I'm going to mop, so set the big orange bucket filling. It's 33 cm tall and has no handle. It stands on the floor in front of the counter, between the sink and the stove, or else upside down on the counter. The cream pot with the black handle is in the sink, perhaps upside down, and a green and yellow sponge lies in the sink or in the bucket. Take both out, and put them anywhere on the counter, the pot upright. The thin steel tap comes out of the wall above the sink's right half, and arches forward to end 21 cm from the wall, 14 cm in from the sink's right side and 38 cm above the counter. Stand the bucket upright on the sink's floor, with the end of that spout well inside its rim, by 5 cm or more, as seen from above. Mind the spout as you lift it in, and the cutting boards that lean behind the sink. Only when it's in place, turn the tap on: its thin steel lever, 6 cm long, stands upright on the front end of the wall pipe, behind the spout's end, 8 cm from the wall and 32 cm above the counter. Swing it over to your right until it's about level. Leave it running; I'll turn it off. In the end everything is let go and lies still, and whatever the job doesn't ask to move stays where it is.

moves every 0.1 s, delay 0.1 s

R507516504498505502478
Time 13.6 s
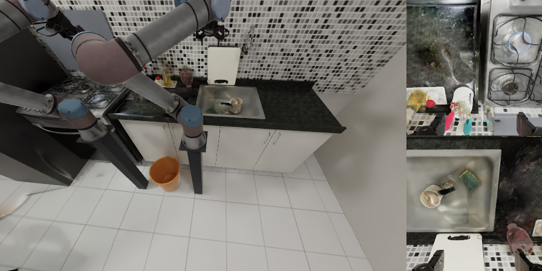C550 R509565476505587549401500511087 L314567495506588547401501510087

R514532507496510503478
R524557513493517505478
R532575517491523507490
R538589520490527508485
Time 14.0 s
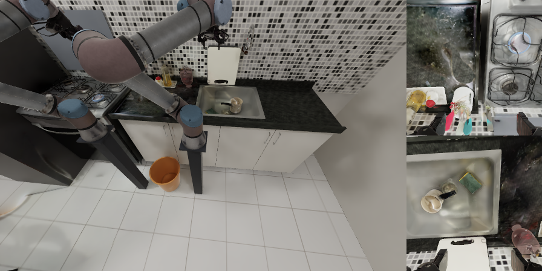C550 R512572478507588546402498519073 L314567495506588547401501510087

R541598522489529509500
R543602523488531510500
R543605523488531510500
R543606524488531510500
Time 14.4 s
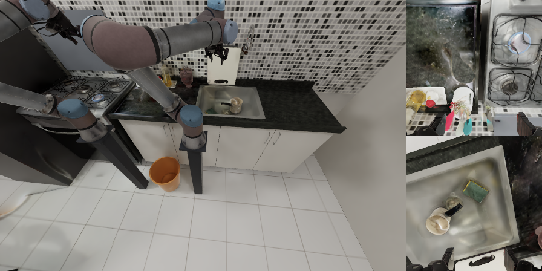C550 R522594483510593536409494541065 L314567495506588547401501510087

R543606524488531510500
R543606524488531509500
R544606524488530509500
R544606524488529509500
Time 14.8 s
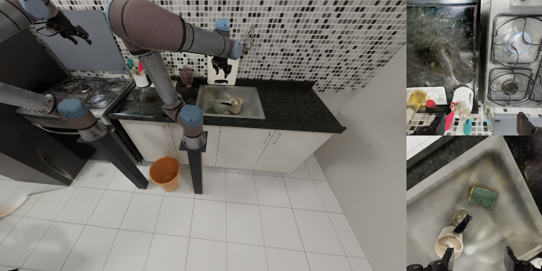C550 R533619489510597523424492564065 L314567495506588547401501510087

R544606524489528509500
R544605526489527508500
R544605526490526508500
R544603527490525507500
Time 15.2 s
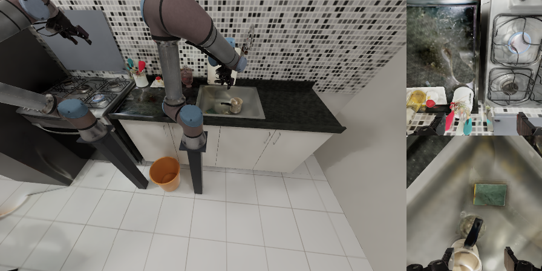C550 R543645495506599512442494581065 L314567495506588547401501510087

R544602527491523507500
R539590524492520506500
R534579520494517505500
R524555514496512503500
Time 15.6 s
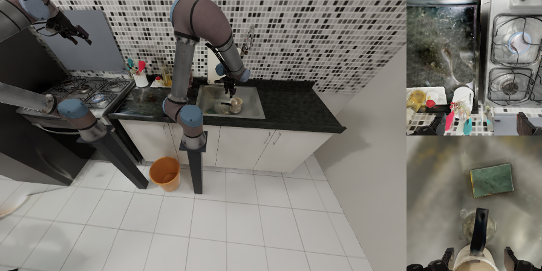C550 R553668502502600503459498591065 L314567495506588547401501510087

R515535509497507502500
R509519505498504501500
R505510502
R503505501
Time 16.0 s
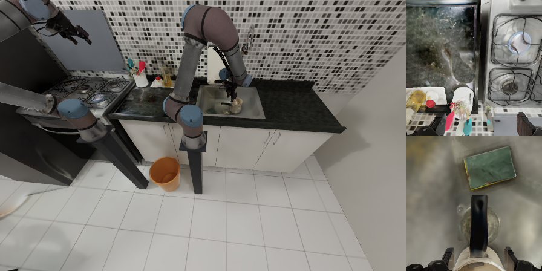C550 R558679504500600500466500594065 L314567495506588547401501510087

R501503500
hold
hold
hold
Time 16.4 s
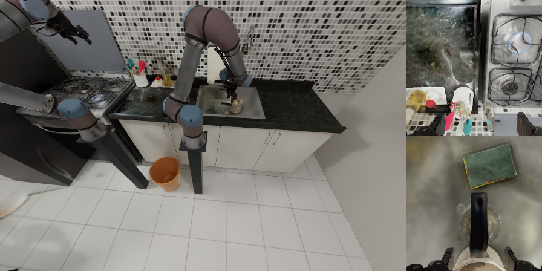C550 R558680505500600499467500594065 L314567495506588547401501510087

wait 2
R499509500
R498519499
R498526499
R497530498500499500500
R498530499
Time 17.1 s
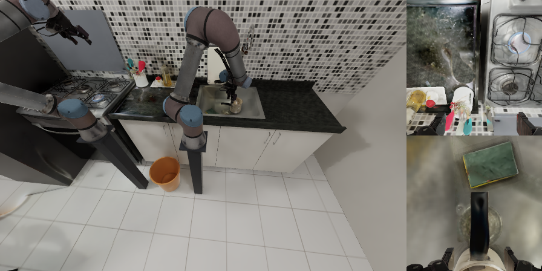C550 R558683504500600500467500594065 L314567495506588547401501510087

R498530499
R498529500
R499529500
R499522500500500500460
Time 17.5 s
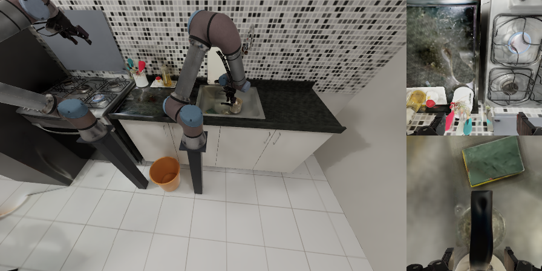C550 R558690504500600500466500594065 L314567495506588547401501510087

R499516500500500500460
R499510500500500500460
R499505500
R499503500500500500460
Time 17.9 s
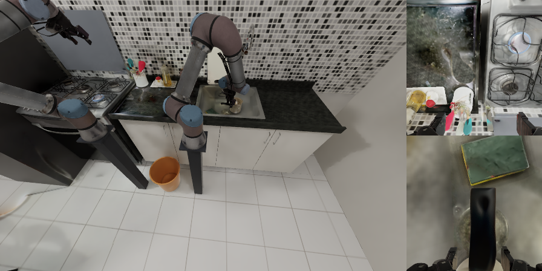C550 R558694504500600500466500594050 L314567495506588547401501510087

R499502500500500500460
R499501500500500500468
R498501499500500500468
R498483499500499500468
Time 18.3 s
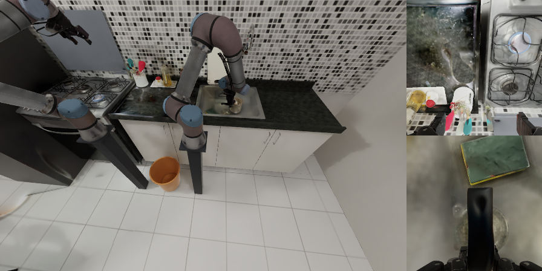C550 R558695504500600500466500594032 L314567495506588547401501510087

R499466500
R500446499
R501431500
R504422496
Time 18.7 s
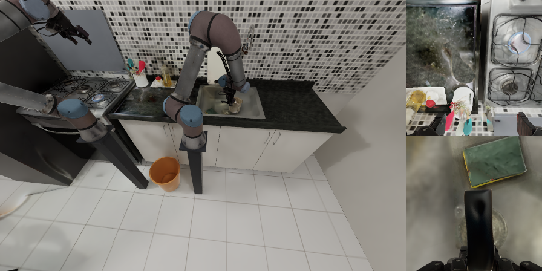C550 R557689504500600499466501594032 L314567495506588547401501510087

R507417492
R512411482
R518406473
R519412470
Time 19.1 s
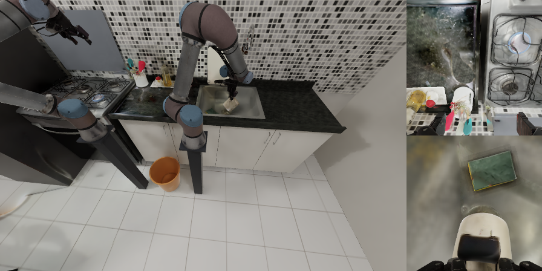C550 R558670502500600499465501594031 L314567495506588547401501510087

R519420469
R514442477
R510462484
R506477491
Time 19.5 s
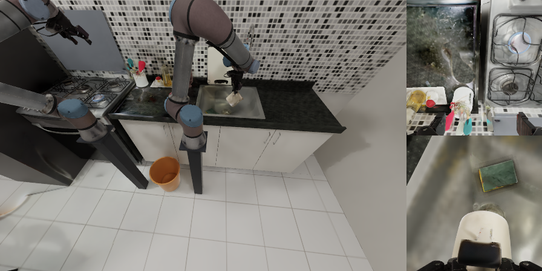C550 R563652495500600499465501594031 L314567495506588547401501510087

R504487496
R503492498
R502495499
R501496500
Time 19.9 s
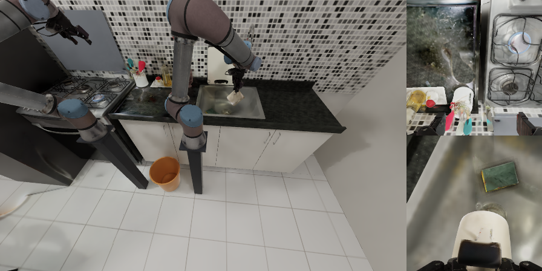C550 R564648493500600499465500594031 L314567495506588547401501510087

R501498500
hold
hold
hold
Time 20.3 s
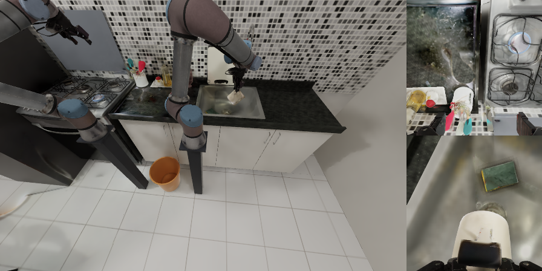C550 R564647493500600500465500594031 L314567495506588547401501510087

hold
R516499497502499495490
R533497493503498489490
R555495488505496482490
R571493484507494476490
R585492482508493473490
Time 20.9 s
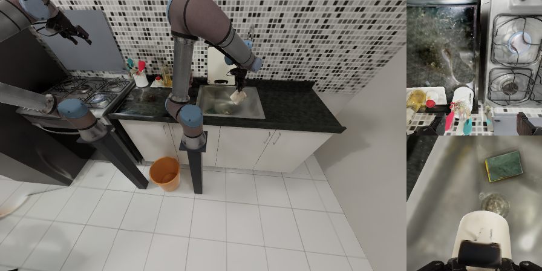C550 R571647492508600502464501593031 L314567495506588547401501510087

R593492481508492470490
R600493480508492470490
R604494480507493470490
R607496482507493471490
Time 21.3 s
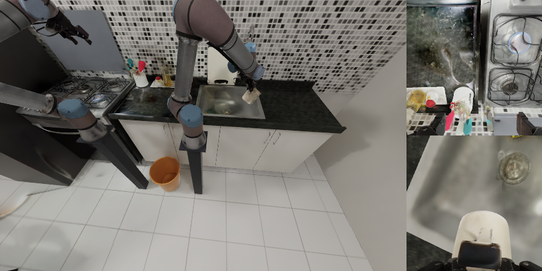C550 R593645489531594511458503591031 L314567495506588547401501510087

R609498484507494473490
R610501486506494475490
R611502489506494477490
R602508491505495480490
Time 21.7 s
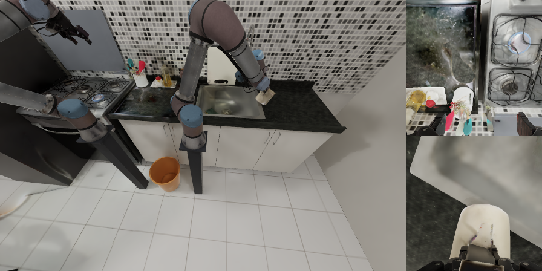C550 R619644485551584519455507589031 L314567495506588547401501510087

R592513493504496483490
R569523495503497487490
R549532496502498491490
R530528498502498495490
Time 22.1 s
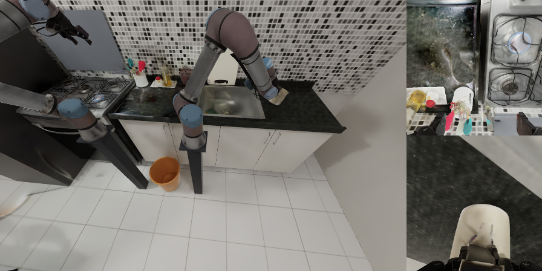C550 R642646484562575524453511588031 L314567495506588547401501510087

R516521499501499497490
R508514499
R503508499
R501505500
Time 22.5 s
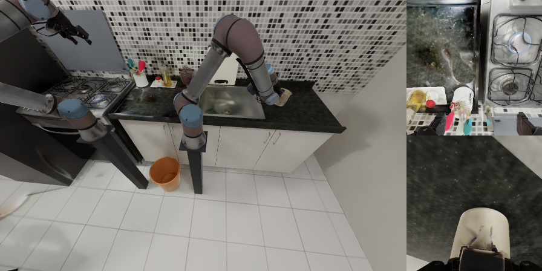C550 R647652483565572526452512587031 L314567495506588547401501510087

R500504500
R500503500
hold
hold
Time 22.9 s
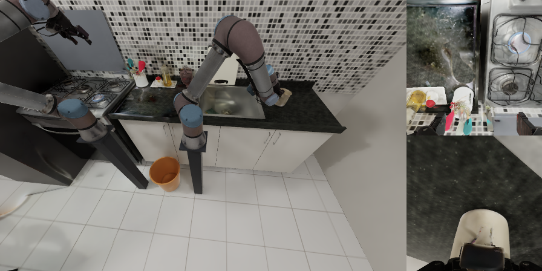C550 R648653483565572526452512587031 L314567495506588547401501510087

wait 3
R500504500
R500509500
R500513500
R500516500
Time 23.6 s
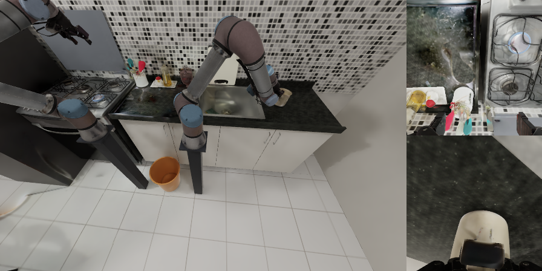C550 R648654483564572526452512587031 L314567495506588547401501510087

R499514500500500500535
R499511500500500500535
R499507500500500500535
R499504500500500500535
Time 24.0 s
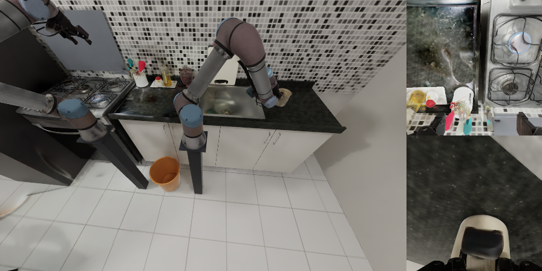C550 R648656484565572526452512587031 L314567495506588547401501510087

R499504499500500501534
R499501500500500500518
hold
hold
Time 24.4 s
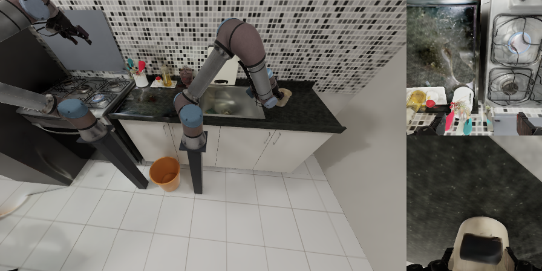C550 R648657483564572526452512587066 L314567495506588547401501510087

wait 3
R500482500
R500464500
R496443500500501501500
R492426501501503502500
R466437503503511506522
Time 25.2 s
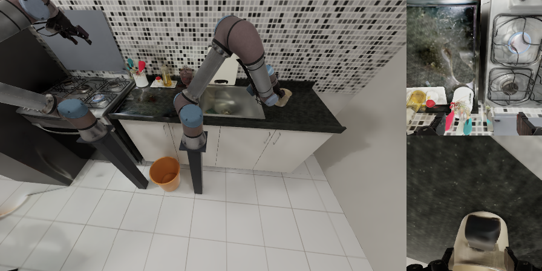C550 R647651483564572525453512587065 L314567495506588547401501510087

R441452506504519511522
R417474508506527515522
R401492509507532518522
R392502509507535519515
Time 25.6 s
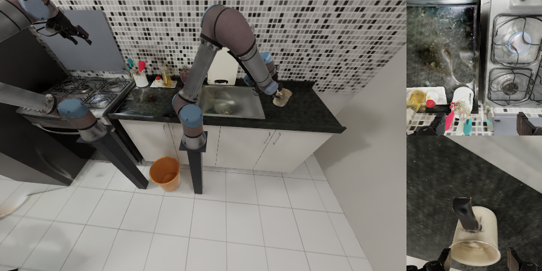C550 R636639484561577519464505593080 L314567495506588547401501510087

R387508509508537520500
R385511509508538520500
R384512509508538520500
R384513509507538520500
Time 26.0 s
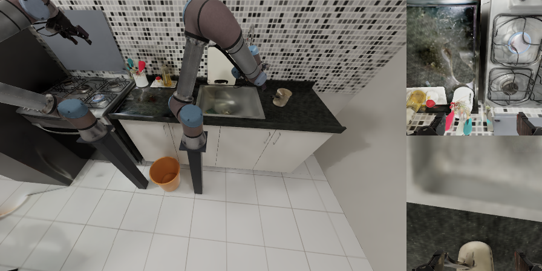C550 R609641487551586507494495600087 L314567495506588547401501510087

R384513509507538520500
R383514510507538521500
R383515510507537521500
R385521511508537520500
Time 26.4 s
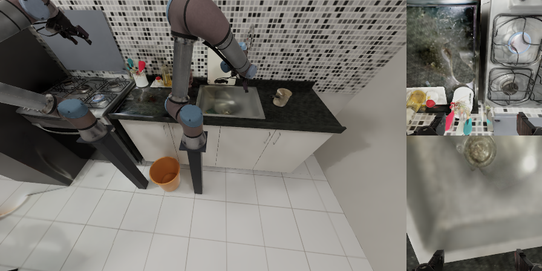C550 R581644489536593499527491596087 L314567495506588547401501510087

R387527511507536520500
R393540511507534519500
R398551512506532518500
R409565512506528515500
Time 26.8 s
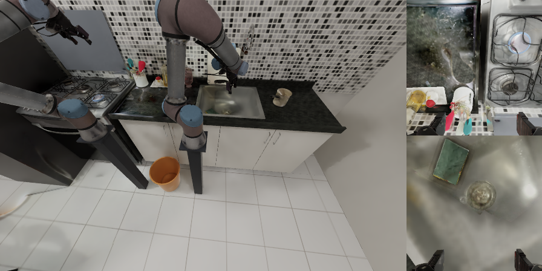C550 R554651491519598497555492583087 L314567495506588547401501510087

R418577512505524514500
R432589512504519511500
R442596512503516509500
R451600511502512507500
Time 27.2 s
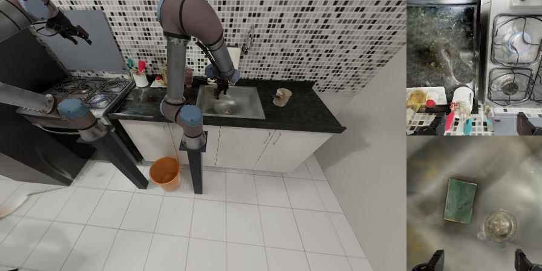C550 R534669494507600498572496569087 L314567495506588547401501510087

R458601510502510506500
R465591509502508504500
R471580508502506504500
R480556505501504502500
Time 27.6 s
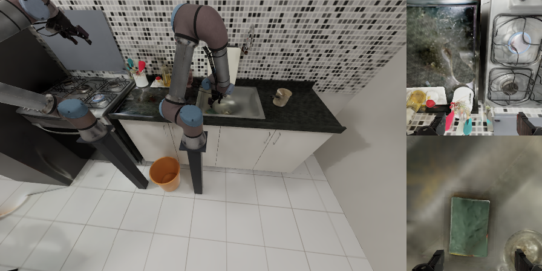C550 R524692497502600499579499562087 L314567495506588547401501510087

R487536503501503502500
R492519502
R496509501
R498504501
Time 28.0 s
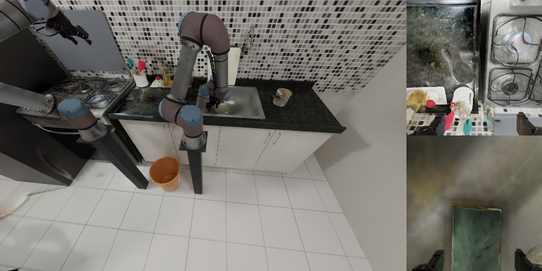C550 R520703497500600500580500559087 L314567495506588547401501510087

R499502501
hold
hold
hold
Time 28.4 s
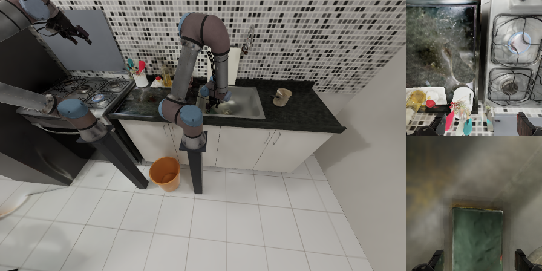C550 R520704498500600500581500559087 L314567495506588547401501510087

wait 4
R498505500
R496512501
R495516501
R495520501
R497520500
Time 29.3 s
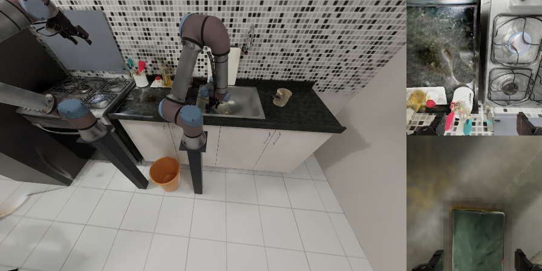C550 R519706498500600500581500559087 L314567495506588547401501510087

R498520500
R499519500
R499519500
R500515500500500500460
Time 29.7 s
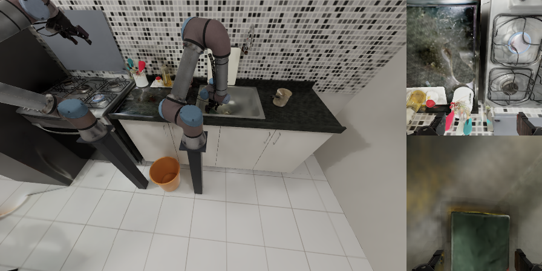C550 R518711498500600500581500559087 L314567495506588547401501510087

R500511499500500500460
R500507499500500500460
R500504499
R500502499500500500460
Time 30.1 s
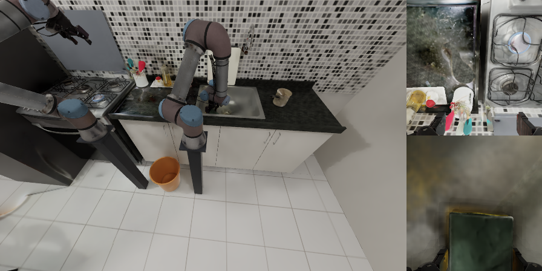C550 R518713498500600500580500559073 L314567495506588547401501510087

R500501500499500500460
R500486500499500500460
R500470500499500500460
R500446500
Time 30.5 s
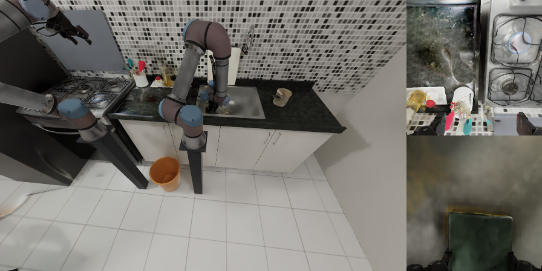C550 R518713498500600500580500559065 L314567495506588547401501510087

R500428500
R495414500
R491406501
R483405503
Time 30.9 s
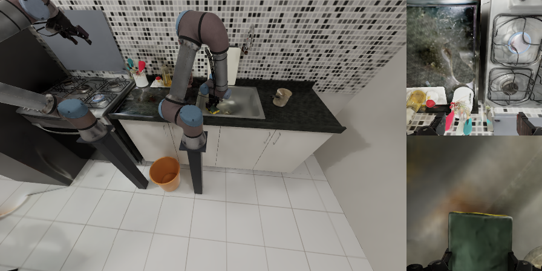C550 R518698498500600499580501559065 L314567495506588547401501510087

R477407504
R475419505
R474431505
R481452504
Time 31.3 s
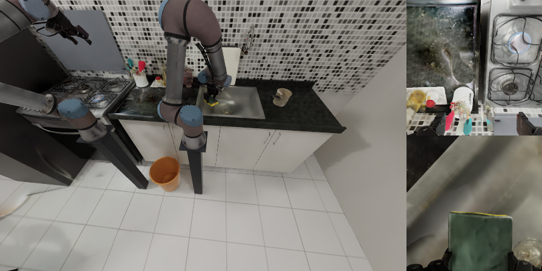C550 R514676499500600499580501559065 L314567495506588547401501510087

R487469503
R492482502
R496491501
R498495500
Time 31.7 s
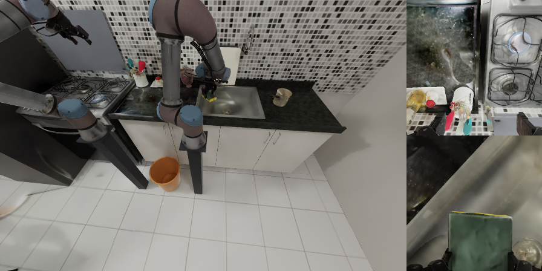C550 R510667500500600499580501559065 L314567495506588547401501510087

R499497500
hold
hold
hold
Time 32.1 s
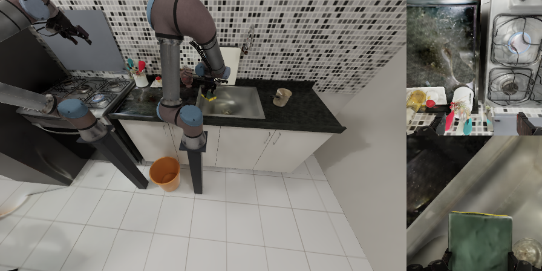C550 R510666500500600499580501559065 L314567495506588547401501510087

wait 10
R485500505500497500490
R469499510500494500490
R446498518500490500490
R428497525501486500490
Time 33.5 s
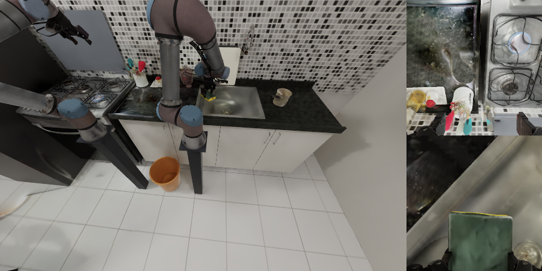C550 R507666501500600499579501561065 L314567495506588547401501510087

R414497529501483500490
R405497532501482500490
R401500532500481500490
R399504533500481500490
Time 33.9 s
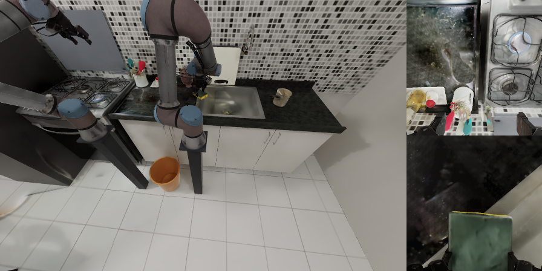C550 R488666507500600500571500571065 L314567495506588547401501510087

R410517527500484500490
R423529522500488500490
R444533514500492500490
R461534509500496500490
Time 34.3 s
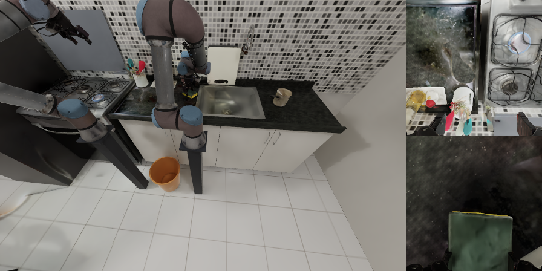C550 R466669514500600500561501580065 L314567495506588547401501510087

R476529505
R486524503
R493517502501499500522
R496511502501499500522
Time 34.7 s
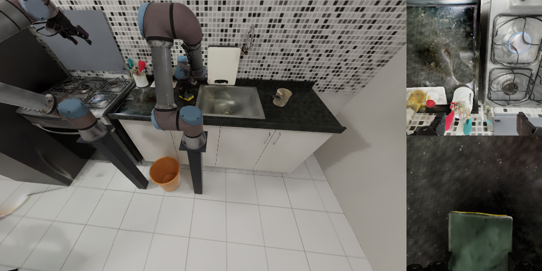C550 R459677515500600499559501581065 L314567495506588547401501510087

R498506501501500500522
R498503501500500500522
R498502500500500500522
R499501500500500500508
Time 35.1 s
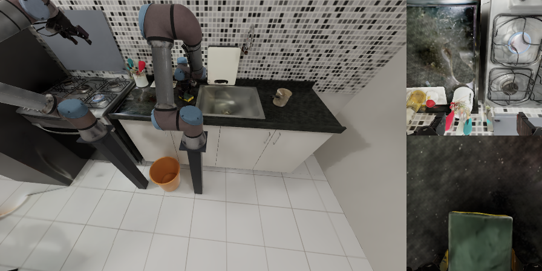C550 R459679515500600500558500581083 L314567495506588547401501510087

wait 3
R500481500
R500463500
R490444487500499500500
R481431473501498500500
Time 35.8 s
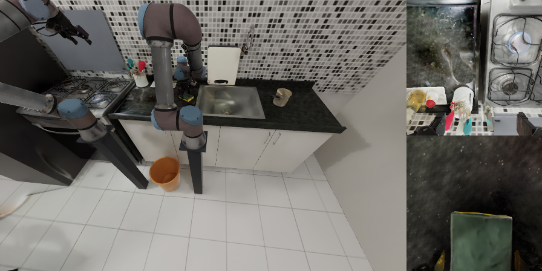C550 R459676515500600500558500581087 L314567495506588547401501510087

R464443449501496499500
R451459427501494499500
R441476412501493499500
R436487403501492499500
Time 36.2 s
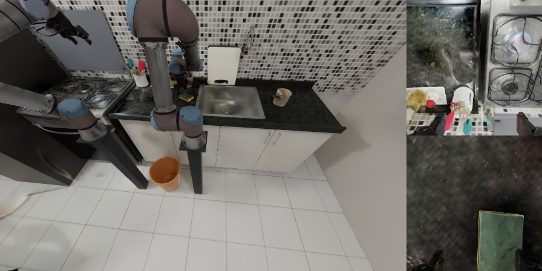C550 R451662505500600501556499583087 L314567495506588547401501510087

R434493398501492499500
R433496396502492500500
R434499393502491500500
R436501392502491500500
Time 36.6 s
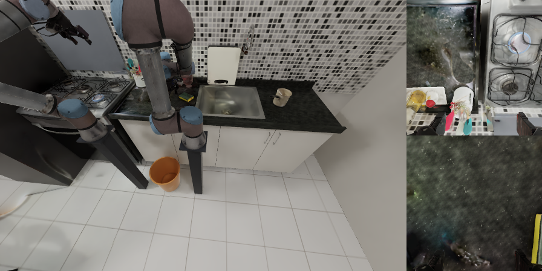C550 R435660481501600502550498586087 L314567495506588547401501510087

R439504390502491499500
R442506389502491499500
R446509387502491499500
R450511385502491499500
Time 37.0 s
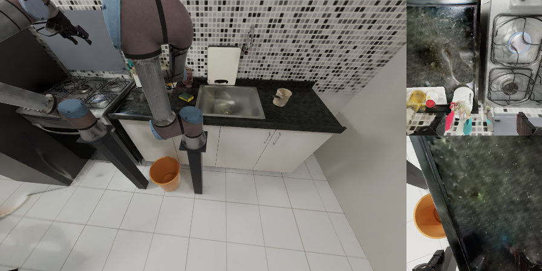C550 R420660455501600503544497590087 L314567495506588547401501510087

R455515384502491499500
R458517383502491499500
R462525383502491500500
R465531384502490500500
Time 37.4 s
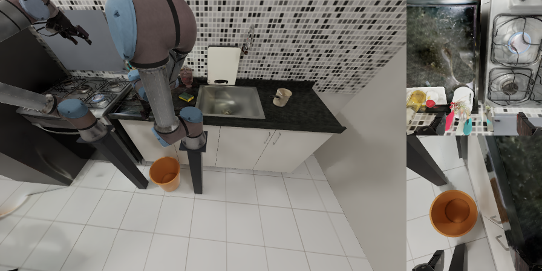C550 R408664427501600505537495593087 L314567495506588547401501510087

R470546390502490499478
R473559396502490499478
R478576408502490499478
R481589419502491499490
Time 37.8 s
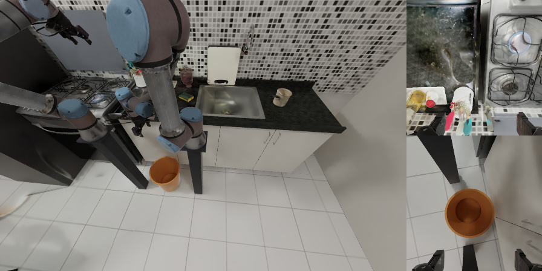C550 R399674400501600507529493596084 L314567495506588547401501510087

R486601434501491499485
R490610446501492499500
R494616458501492500500
R497620467501493500500
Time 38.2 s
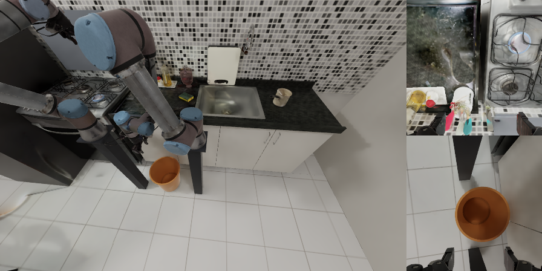C550 R395697383502600508521492597065 L314567495506588547401501510087

R499623474501493500500
R501625479501494500500
R501626483501494499500
R502626485501495499500
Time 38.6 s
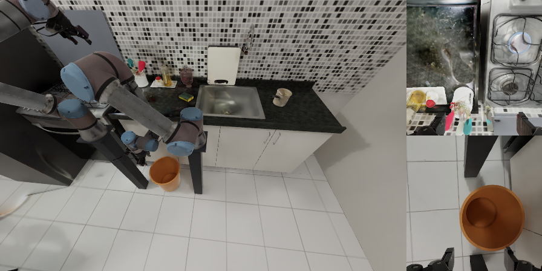C550 R394726376501600509516491598065 L314567495506588547401501510087

R502627488501495499500
R502627489501496500500
R502627491501497500500
R502627493
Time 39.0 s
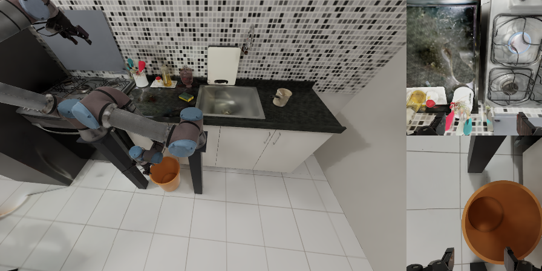C550 R394756373501600510511490599065 L314567495506588547401501510087

R502624495
R503621497
R502605498
R502591499
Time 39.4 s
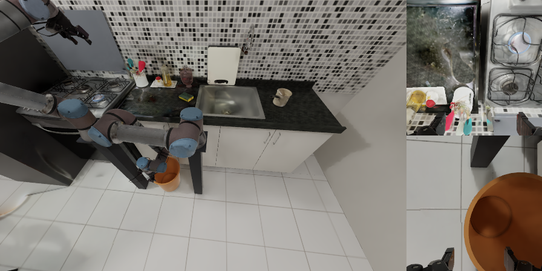C550 R394786372501599510510490599065 L314567495506588547401501510087

R502563500
R502540500
R501522500
R501511500
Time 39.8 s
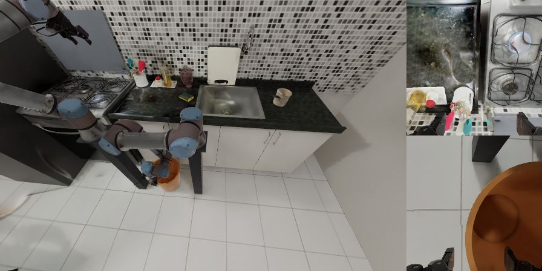C550 R394804372501599510510490599065 L314567495506588547401501510087

R501505500
hold
hold
hold
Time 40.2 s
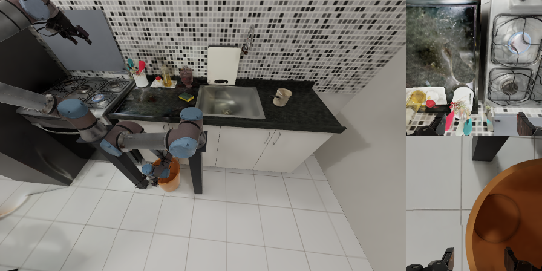C550 R394806372501599510510490599065 L314567495506588547401501510087

R500498500
R500498500
R500498500
R499498501
R498499501
hold
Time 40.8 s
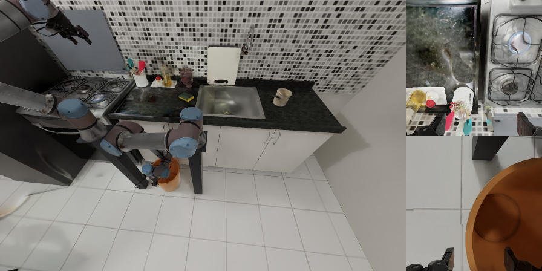C550 R395806371501599510510490599065 L314567495506588547401501510087

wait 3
R500514499
R500528498
R502539497
R503546496
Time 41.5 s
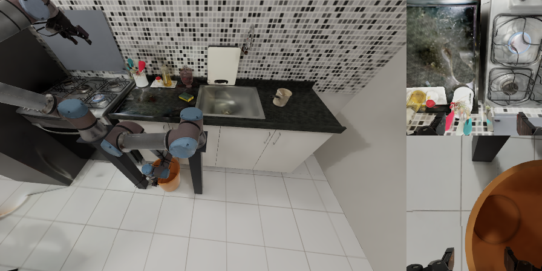C550 R394808372501599510510490599065 L314567495506588547401501510087

R503543496
R503537497
R503532498
R503528500
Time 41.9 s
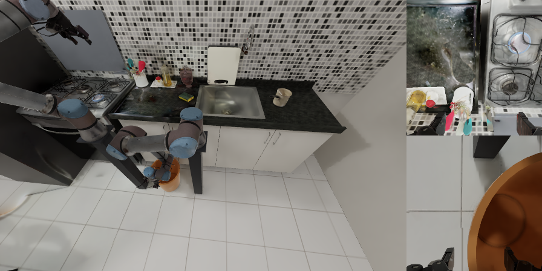C550 R394818371501599510510490599065 L314567495506588547401501510087

R503530501
R503533502
R503536502
R504538503
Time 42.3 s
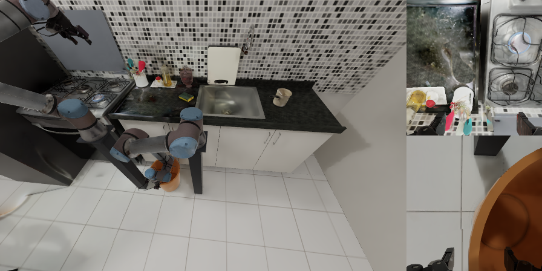C550 R394825372501599510510490599065 L314567495506588547401501510087

R504529502500499499460
R504521501500499499460
R503512500500500499460
R503507500
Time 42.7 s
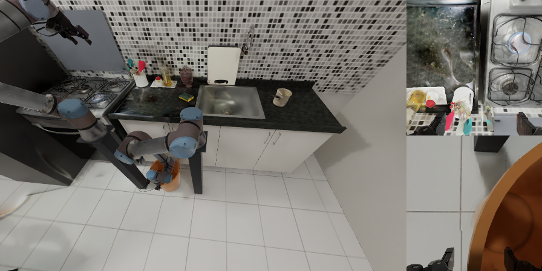C550 R394832372501599510510490599062 L314567495506588547401501510087

R503504500500500500460
R503502500500500500460
R503502499500500500474
R502501499500500500475
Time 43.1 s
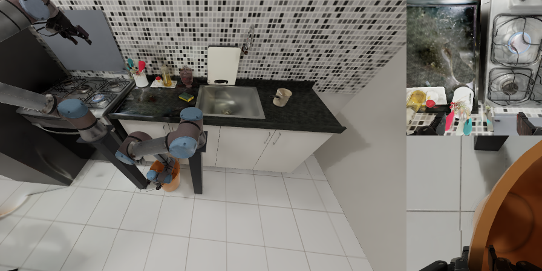C550 R394833372501599510510490599024 L314567495506588547401501510087

R500484496500500500478
R499468493500500500488
R499454491500500500489
R496445490500500500490
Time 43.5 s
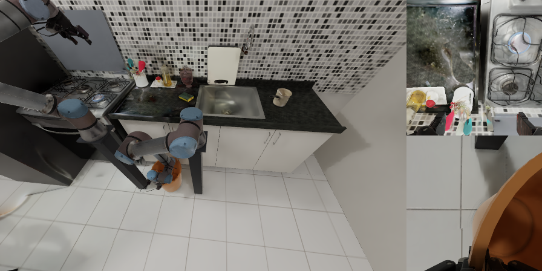C550 R395831371501599510510490599010 L314567495506588547401501510087

R497456492
R497468494
R497481497
R498489498
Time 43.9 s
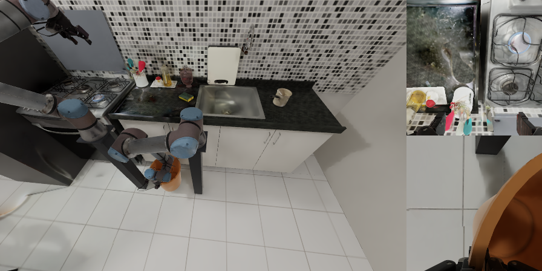C550 R395821370502599510510490599010 L314567495506588547401501510087

R498494499
R498496499
R498498500
R498499500
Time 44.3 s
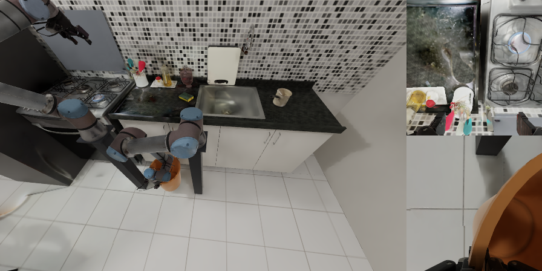C550 R395819369502599510510490599010 L314567495506588547401501510087

hold
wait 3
R499481498
R499462496
R498435493
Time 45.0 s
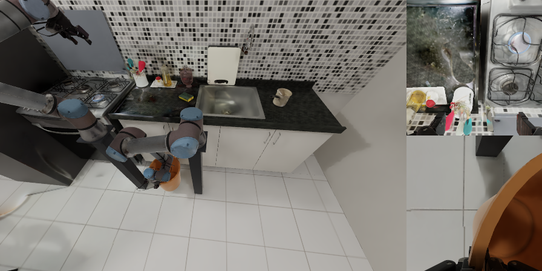C550 R394817369501599510510490599010 L314567495506588547401501510087

R497415491
R497400489
R497392489
R498387489
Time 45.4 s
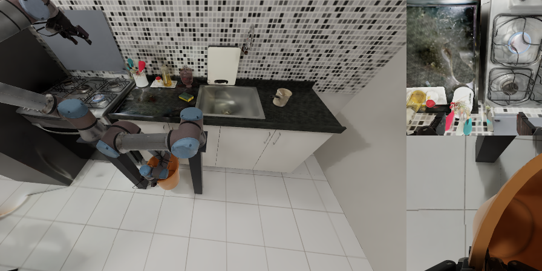C550 R393799367501599510510490599010 L314567495506588547401501510087

R499385490
R499382492
R501381493
R501379496
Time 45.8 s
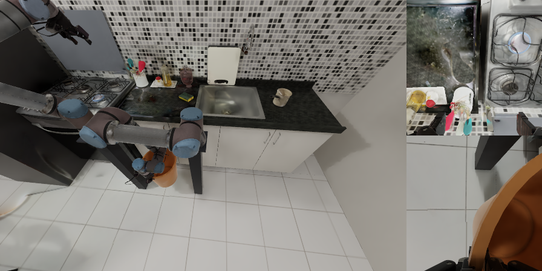C550 R392772365501599510510490599010 L314567495506588547401501510087

R502378497
R503377499
R503377499
R504377500
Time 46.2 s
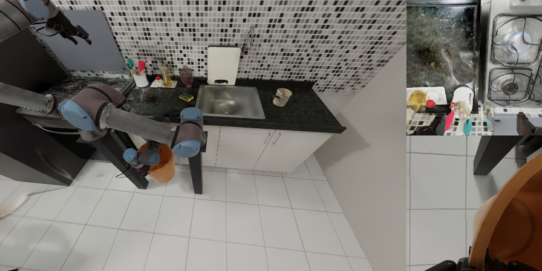C550 R391742364501599510510490599010 L314567495506588547401501510087

R504377500
R504377500
R504377501
R504377501
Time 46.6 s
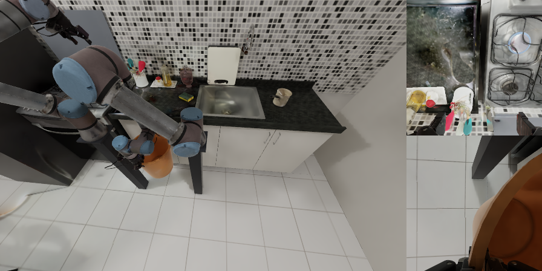C550 R391712364501599510510490599010 L314567495506588547401501510087

R505377501
R505377501
R505377501
R503376501
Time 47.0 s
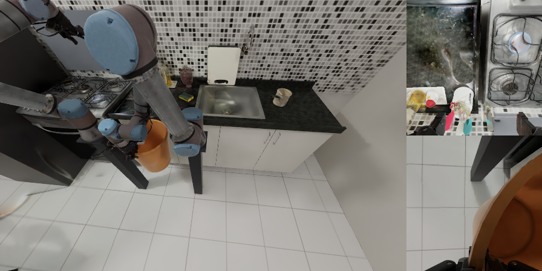C550 R391682364501599510510490599010 L314567495506588547401501510087

R503376501
R503375502
R503375502
R503375502
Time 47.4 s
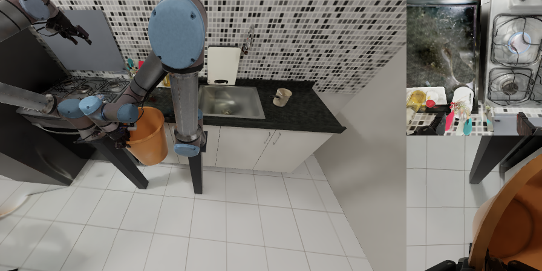C550 R391653364501599510510490599010 L314567495506588547401501510087

R503375501
R504375504
R505376506
R510383522500499500490
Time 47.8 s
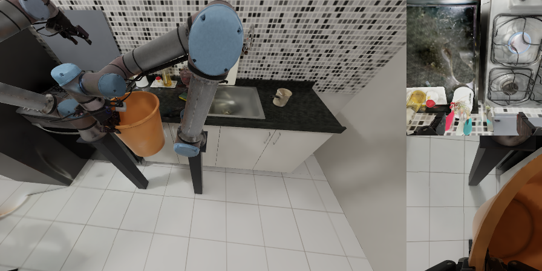C550 R391623365501599510510490599010 L314567495506588547401501510087

R515390537
R522413560500498500490
R528435578500497500490
R533459591500497500490
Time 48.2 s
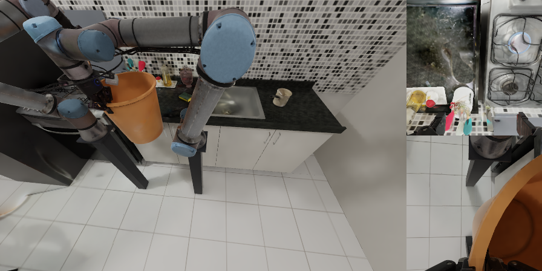C550 R394597373501599510509490599010 L314567495506588547401501510087

R536478600500496500490
R537490604500496500490
R538498606500496500490
R538502607500496500490
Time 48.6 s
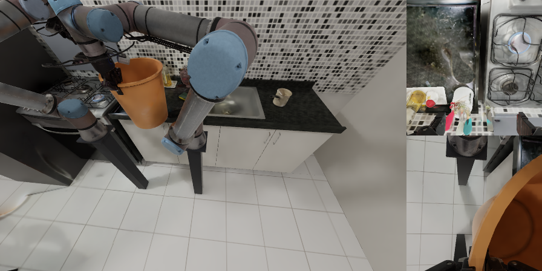C550 R402589396501599510506490599010 L314567495506588547401501510087

R538504607500496500490
R534504596500497500490
R531504585
R522503560
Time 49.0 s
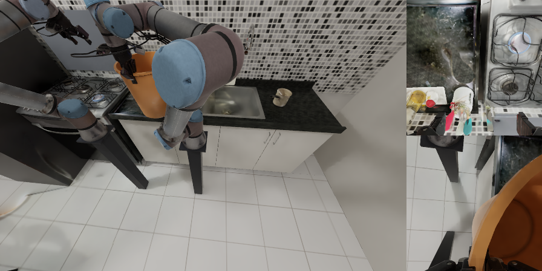C550 R410590422501599511502489599010 L314567495506588547401501510087

R515502539
R508501522
R504501511
R502500506
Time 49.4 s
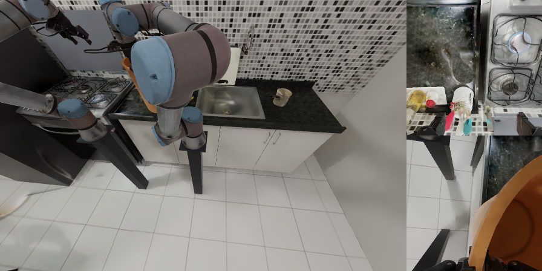C550 R414590433501599510502490599010 L314567495506588547401501510087

R501500503
R500500502
hold
hold
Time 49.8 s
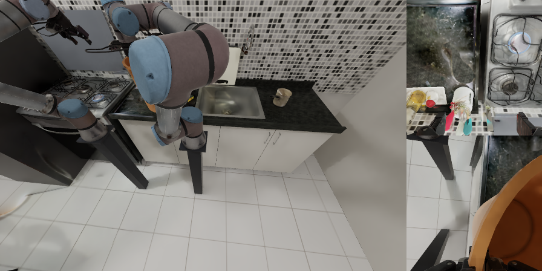C550 R415590434501599510502490599010 L314567495506588547401501510087

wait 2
R515501510500498500490
R531501520500496500490
R554503534500494500490
R572505543500493500490
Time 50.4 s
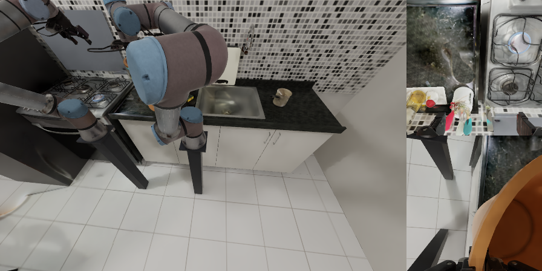C550 R417590437500599511500489599010 L314567495506588547401501510087

R585506547500492500490
R593506548500491500490
R599507545500491500490
R602507542500491500490
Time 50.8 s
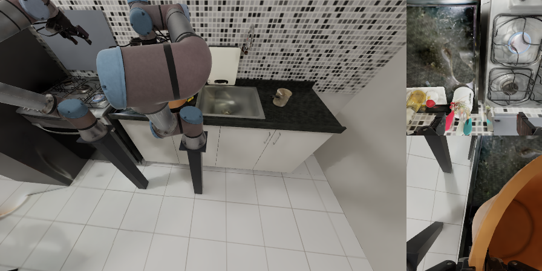C550 R436591448500599511494489599010 L314567495506588547401501510087

R605508538500492500490
R606508534500492500490
R608508528500492501490
R609508524500492501490
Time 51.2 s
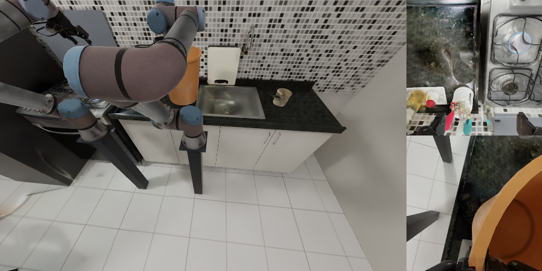C550 R461593459499599511487489599010 L314567495506588547401501510087

R610509519500493501490
R611509515499493500490
R612509513500493500490
R613508512500493500490
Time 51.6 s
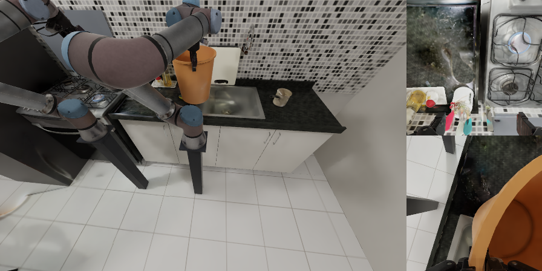C550 R487595465498599510481489598010 L314567495506588547401501510087

R613508511500493500490
R612508510500493500490
R611511510500493500490
R609513510500493500490
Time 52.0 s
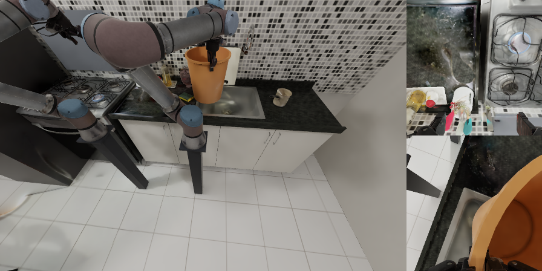C550 R514597468497599510475490596010 L314567495506588547401501510087

R596523512500493500490
R584533514500493500490
R570544516500493500490
R560552518500493500490
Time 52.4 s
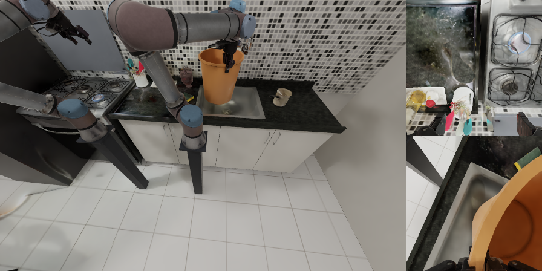C550 R538601472497599510470490595010 L314567495506588547401501510087

R554556519500493500490
R552559518500493501490
R553558517500494501490
R556556515500494501490
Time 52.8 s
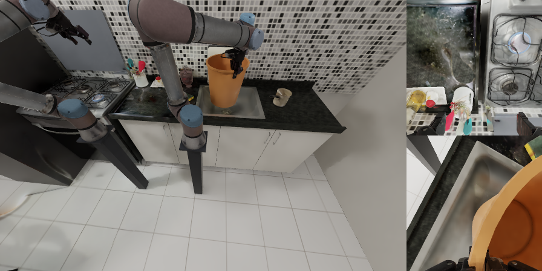C550 R552614476497599510464490593010 L314567495506588547401501510087

R559552513500495501490
R563548511500496500490
R563546510500496500490
R563544508500496500490
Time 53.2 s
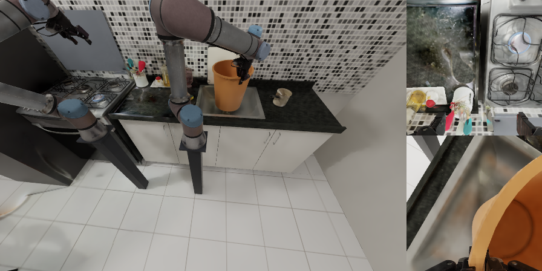C550 R566627480495599509460490591010 L314567495506588547401501510087

R554543506
R545542503
R532536501
R521531500
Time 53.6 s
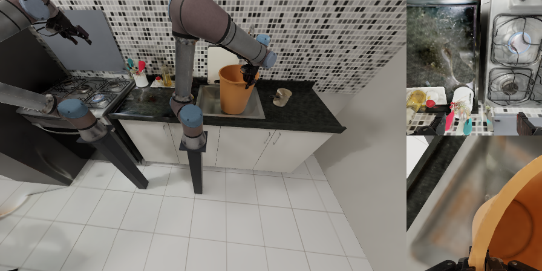C550 R580637482495599509458490590010 L314567495506588547401501510087

R512525499
R506521499
R503515499500500500540
R500511499500500500540
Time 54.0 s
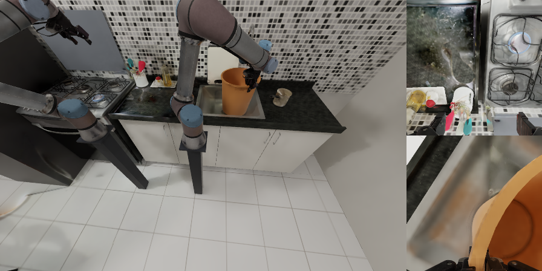C550 R584643482496599509457490590010 L314567495506588547401501510087

R500507499500500500540
R499504499500500501540
R498503499500500501540
R498503499500500501535
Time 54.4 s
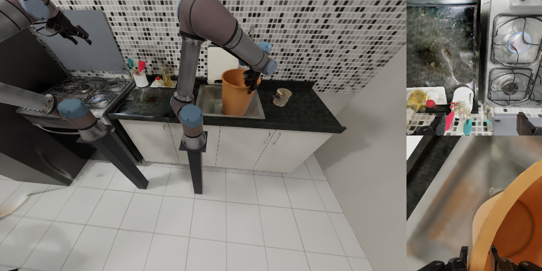C550 R584645482496599510457490590038 L314567495506588547401501510087

R498502499500500501519
R499502499500500501516
R499501499500500500515
R500500499500500500508
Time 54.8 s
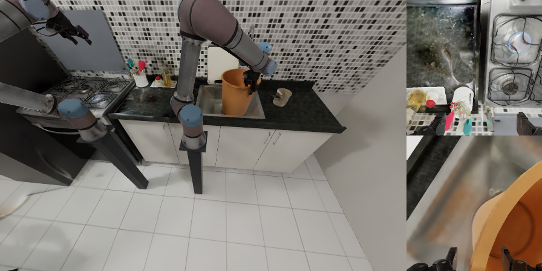C550 R584645482495599510457489590061 L314567495506588547401501510087

R500500500
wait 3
R501481499
R502464497
R502444497500500499500
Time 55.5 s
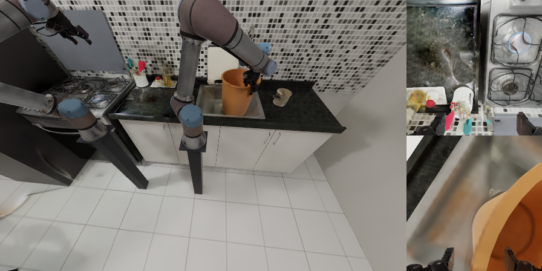C550 R584645482495599510457489590066 L314567495506588547401501510087

R501430497500500498500
R490424511504502488500
R478422526507503479500
R464423544510504468500
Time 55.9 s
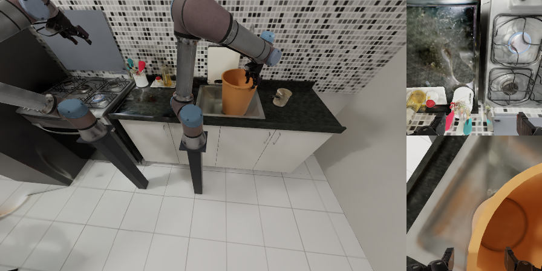C550 R584630482498599511458490590066 L314567495506588547401501510087

R454426557513505460500
R450428568515506455500
R448429574516506452500
R453432580517506450460
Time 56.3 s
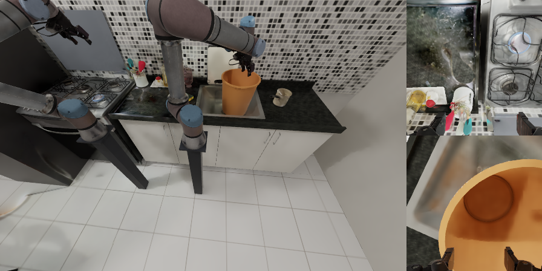C550 R575612494529594519458495591066 L314567495506588547401501510087

R457434584518507449460
R468439590518507448460
R476444594519507449490
R488449599518507449460
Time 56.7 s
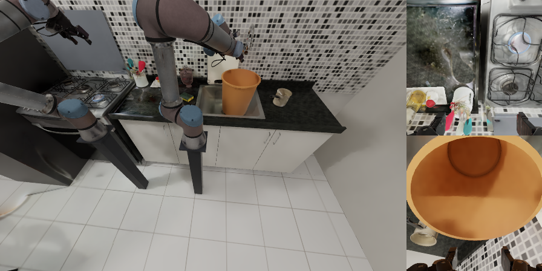C550 R566596515566569528462500592050 L314567495506588547401501510087

R496453602518506450460
R512466591515506458473
R526479578512505466474
R538492558508504477477
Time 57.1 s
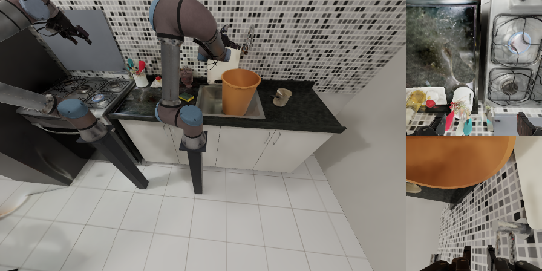C550 R565584539589532532466501594017 L314567495506588547401501510087

R546501542505502486488
R537504527503501493500
R528504515501501496500
R516503508
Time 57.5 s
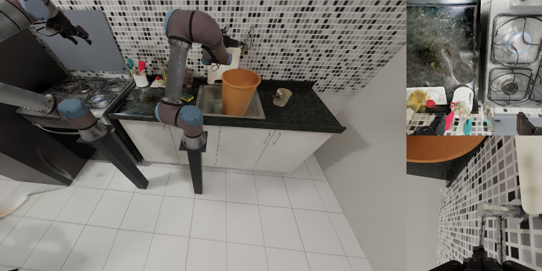C550 R574583551594517531468500595000 L314567495506588547401501510087

R508502504
R504501502
R502501501
hold
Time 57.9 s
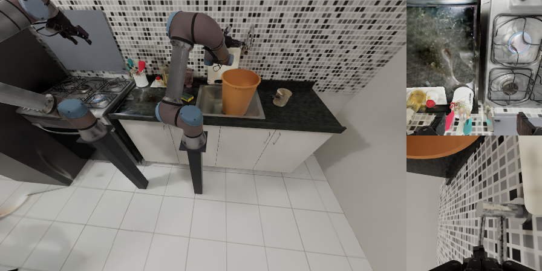C550 R577583552594515531469500595000 L314567495506588547401501510087

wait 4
R508502504
R516503508
R522504510
R526505512
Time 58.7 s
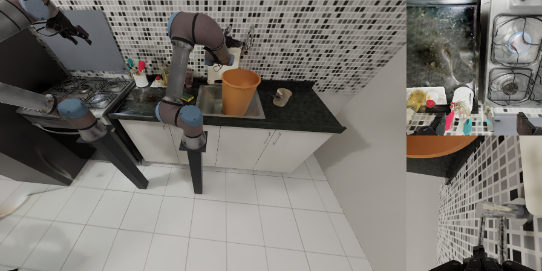C550 R579584553594515531469500595000 L314567495506588547401501510087

R526505510
R525505509500500501500
R524504505499500503500
R523503503499500504500
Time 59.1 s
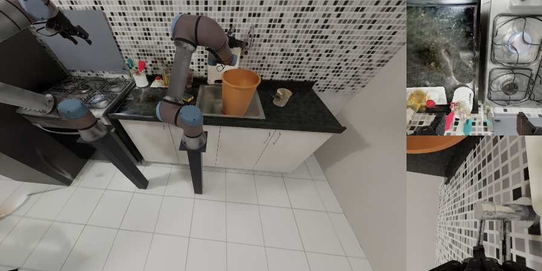C550 R585585555594516531469500595000 L314567495506588547401501510087

R523504500499500505500
R522505499498500506500
R522505498498500506500
R521506498498500506500
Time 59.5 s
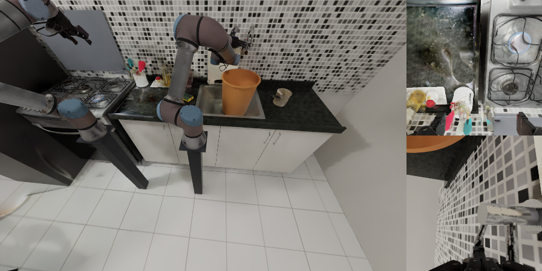C550 R590587556593520531469500595000 L314567495506588547401501510087

R520508498498500506500
R518510498499500506500
R516512498499500506500
R514513498499500506500
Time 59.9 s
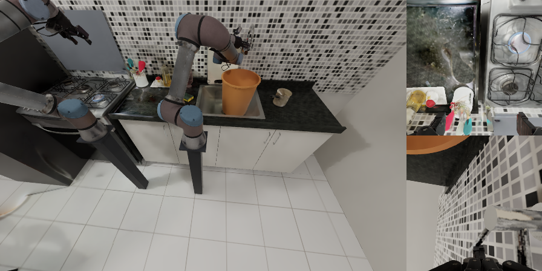C550 R595589556592525530469501595000 L314567495506588547401501510087

R512513498499500506500
R510513498499500505500
R508512499498500505500
R506513499498500505500
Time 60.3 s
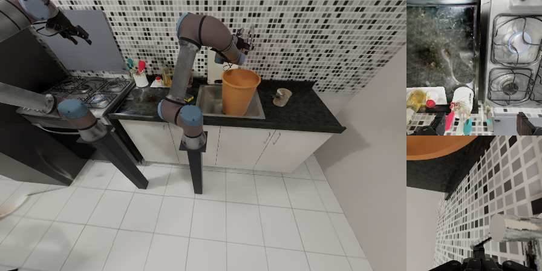C550 R598592555591530530469500595000 L314567495506588547401501510087

R504510499499500504500
R503506499
R501503499
hold
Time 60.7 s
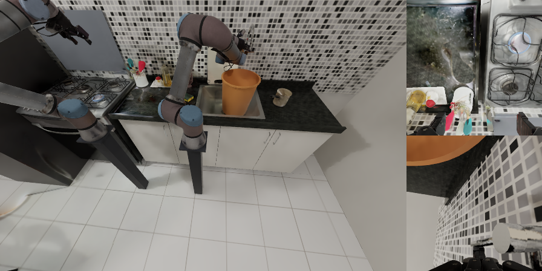C550 R600595555590533530468500595000 L314567495506588547401501510087

hold
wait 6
R489491496
R477483493
R462476488
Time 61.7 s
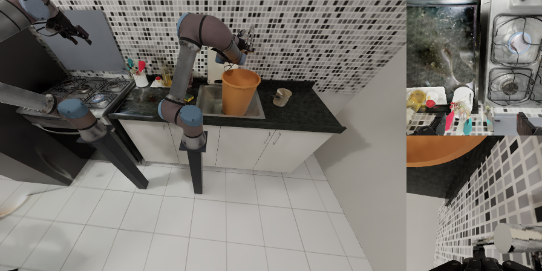C550 R599595555589534530469500595000 L314567495506588547401501510087

R449472485
R438470481
R431470479
R426471477500500500540
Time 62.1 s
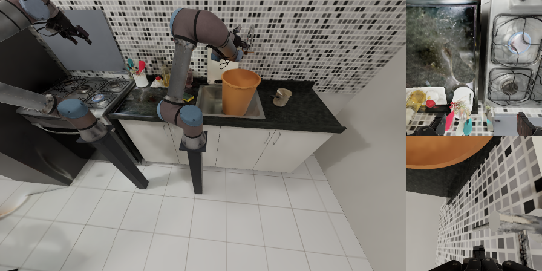C550 R588588551589534530469500595000 L314567495506588547401501510087

R424471476500500500540
R430475478500500500540
R437477480500500500540
R455484486500500500540
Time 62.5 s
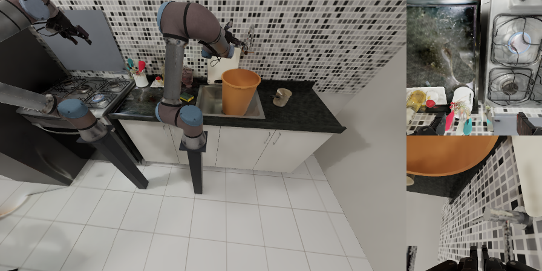C550 R571581545589534530469500595016 L314567495506588547401501510087

R471490491500500500540
R483495495499500500540
R491498498499500500540
R496499500500500500540
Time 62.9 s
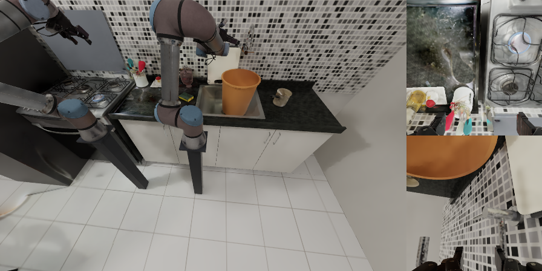C550 R562578542590534529469500595048 L314567495506588547401501510087

R499500501500500500534
R502501501500500500517
R503501501500500500508
R503501501500500500506
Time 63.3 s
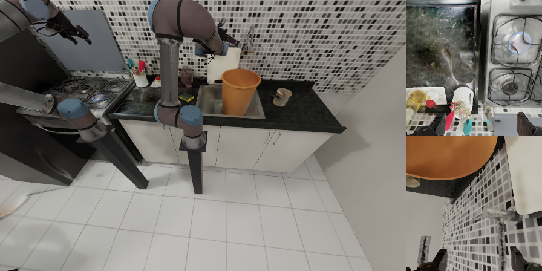C550 R561578542590534529469500595083 L314567495506588547401501510087

R503501501
R503501501
R502501501
hold
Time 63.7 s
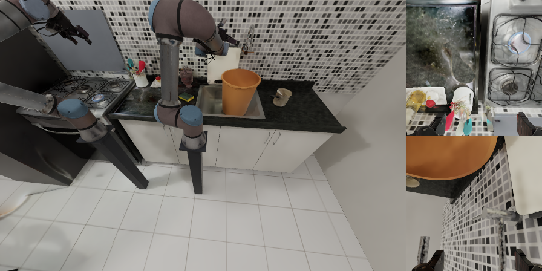C550 R561578542589534529469500595087 L314567495506588547401501510087

hold
hold
hold
hold
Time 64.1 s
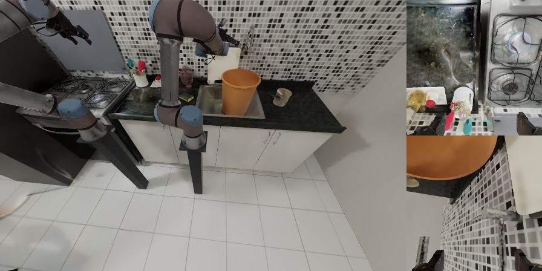C550 R562578543590534529469500595087 L314567495506588547401501510087

hold
hold
hold
hold
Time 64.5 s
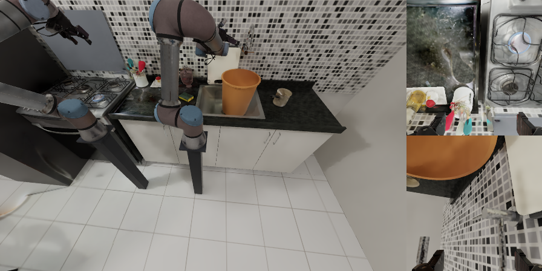C550 R562578543590534529469500595087 L314567495506588547401501510087

hold
hold
hold
hold
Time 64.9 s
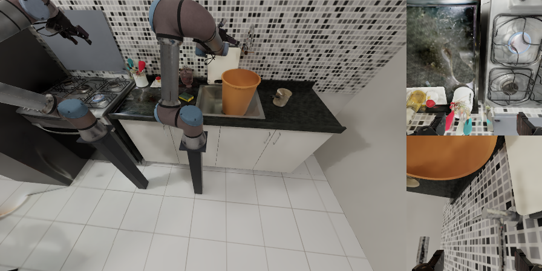C550 R562578543590534529469500595087 L314567495506588547401501510087

done
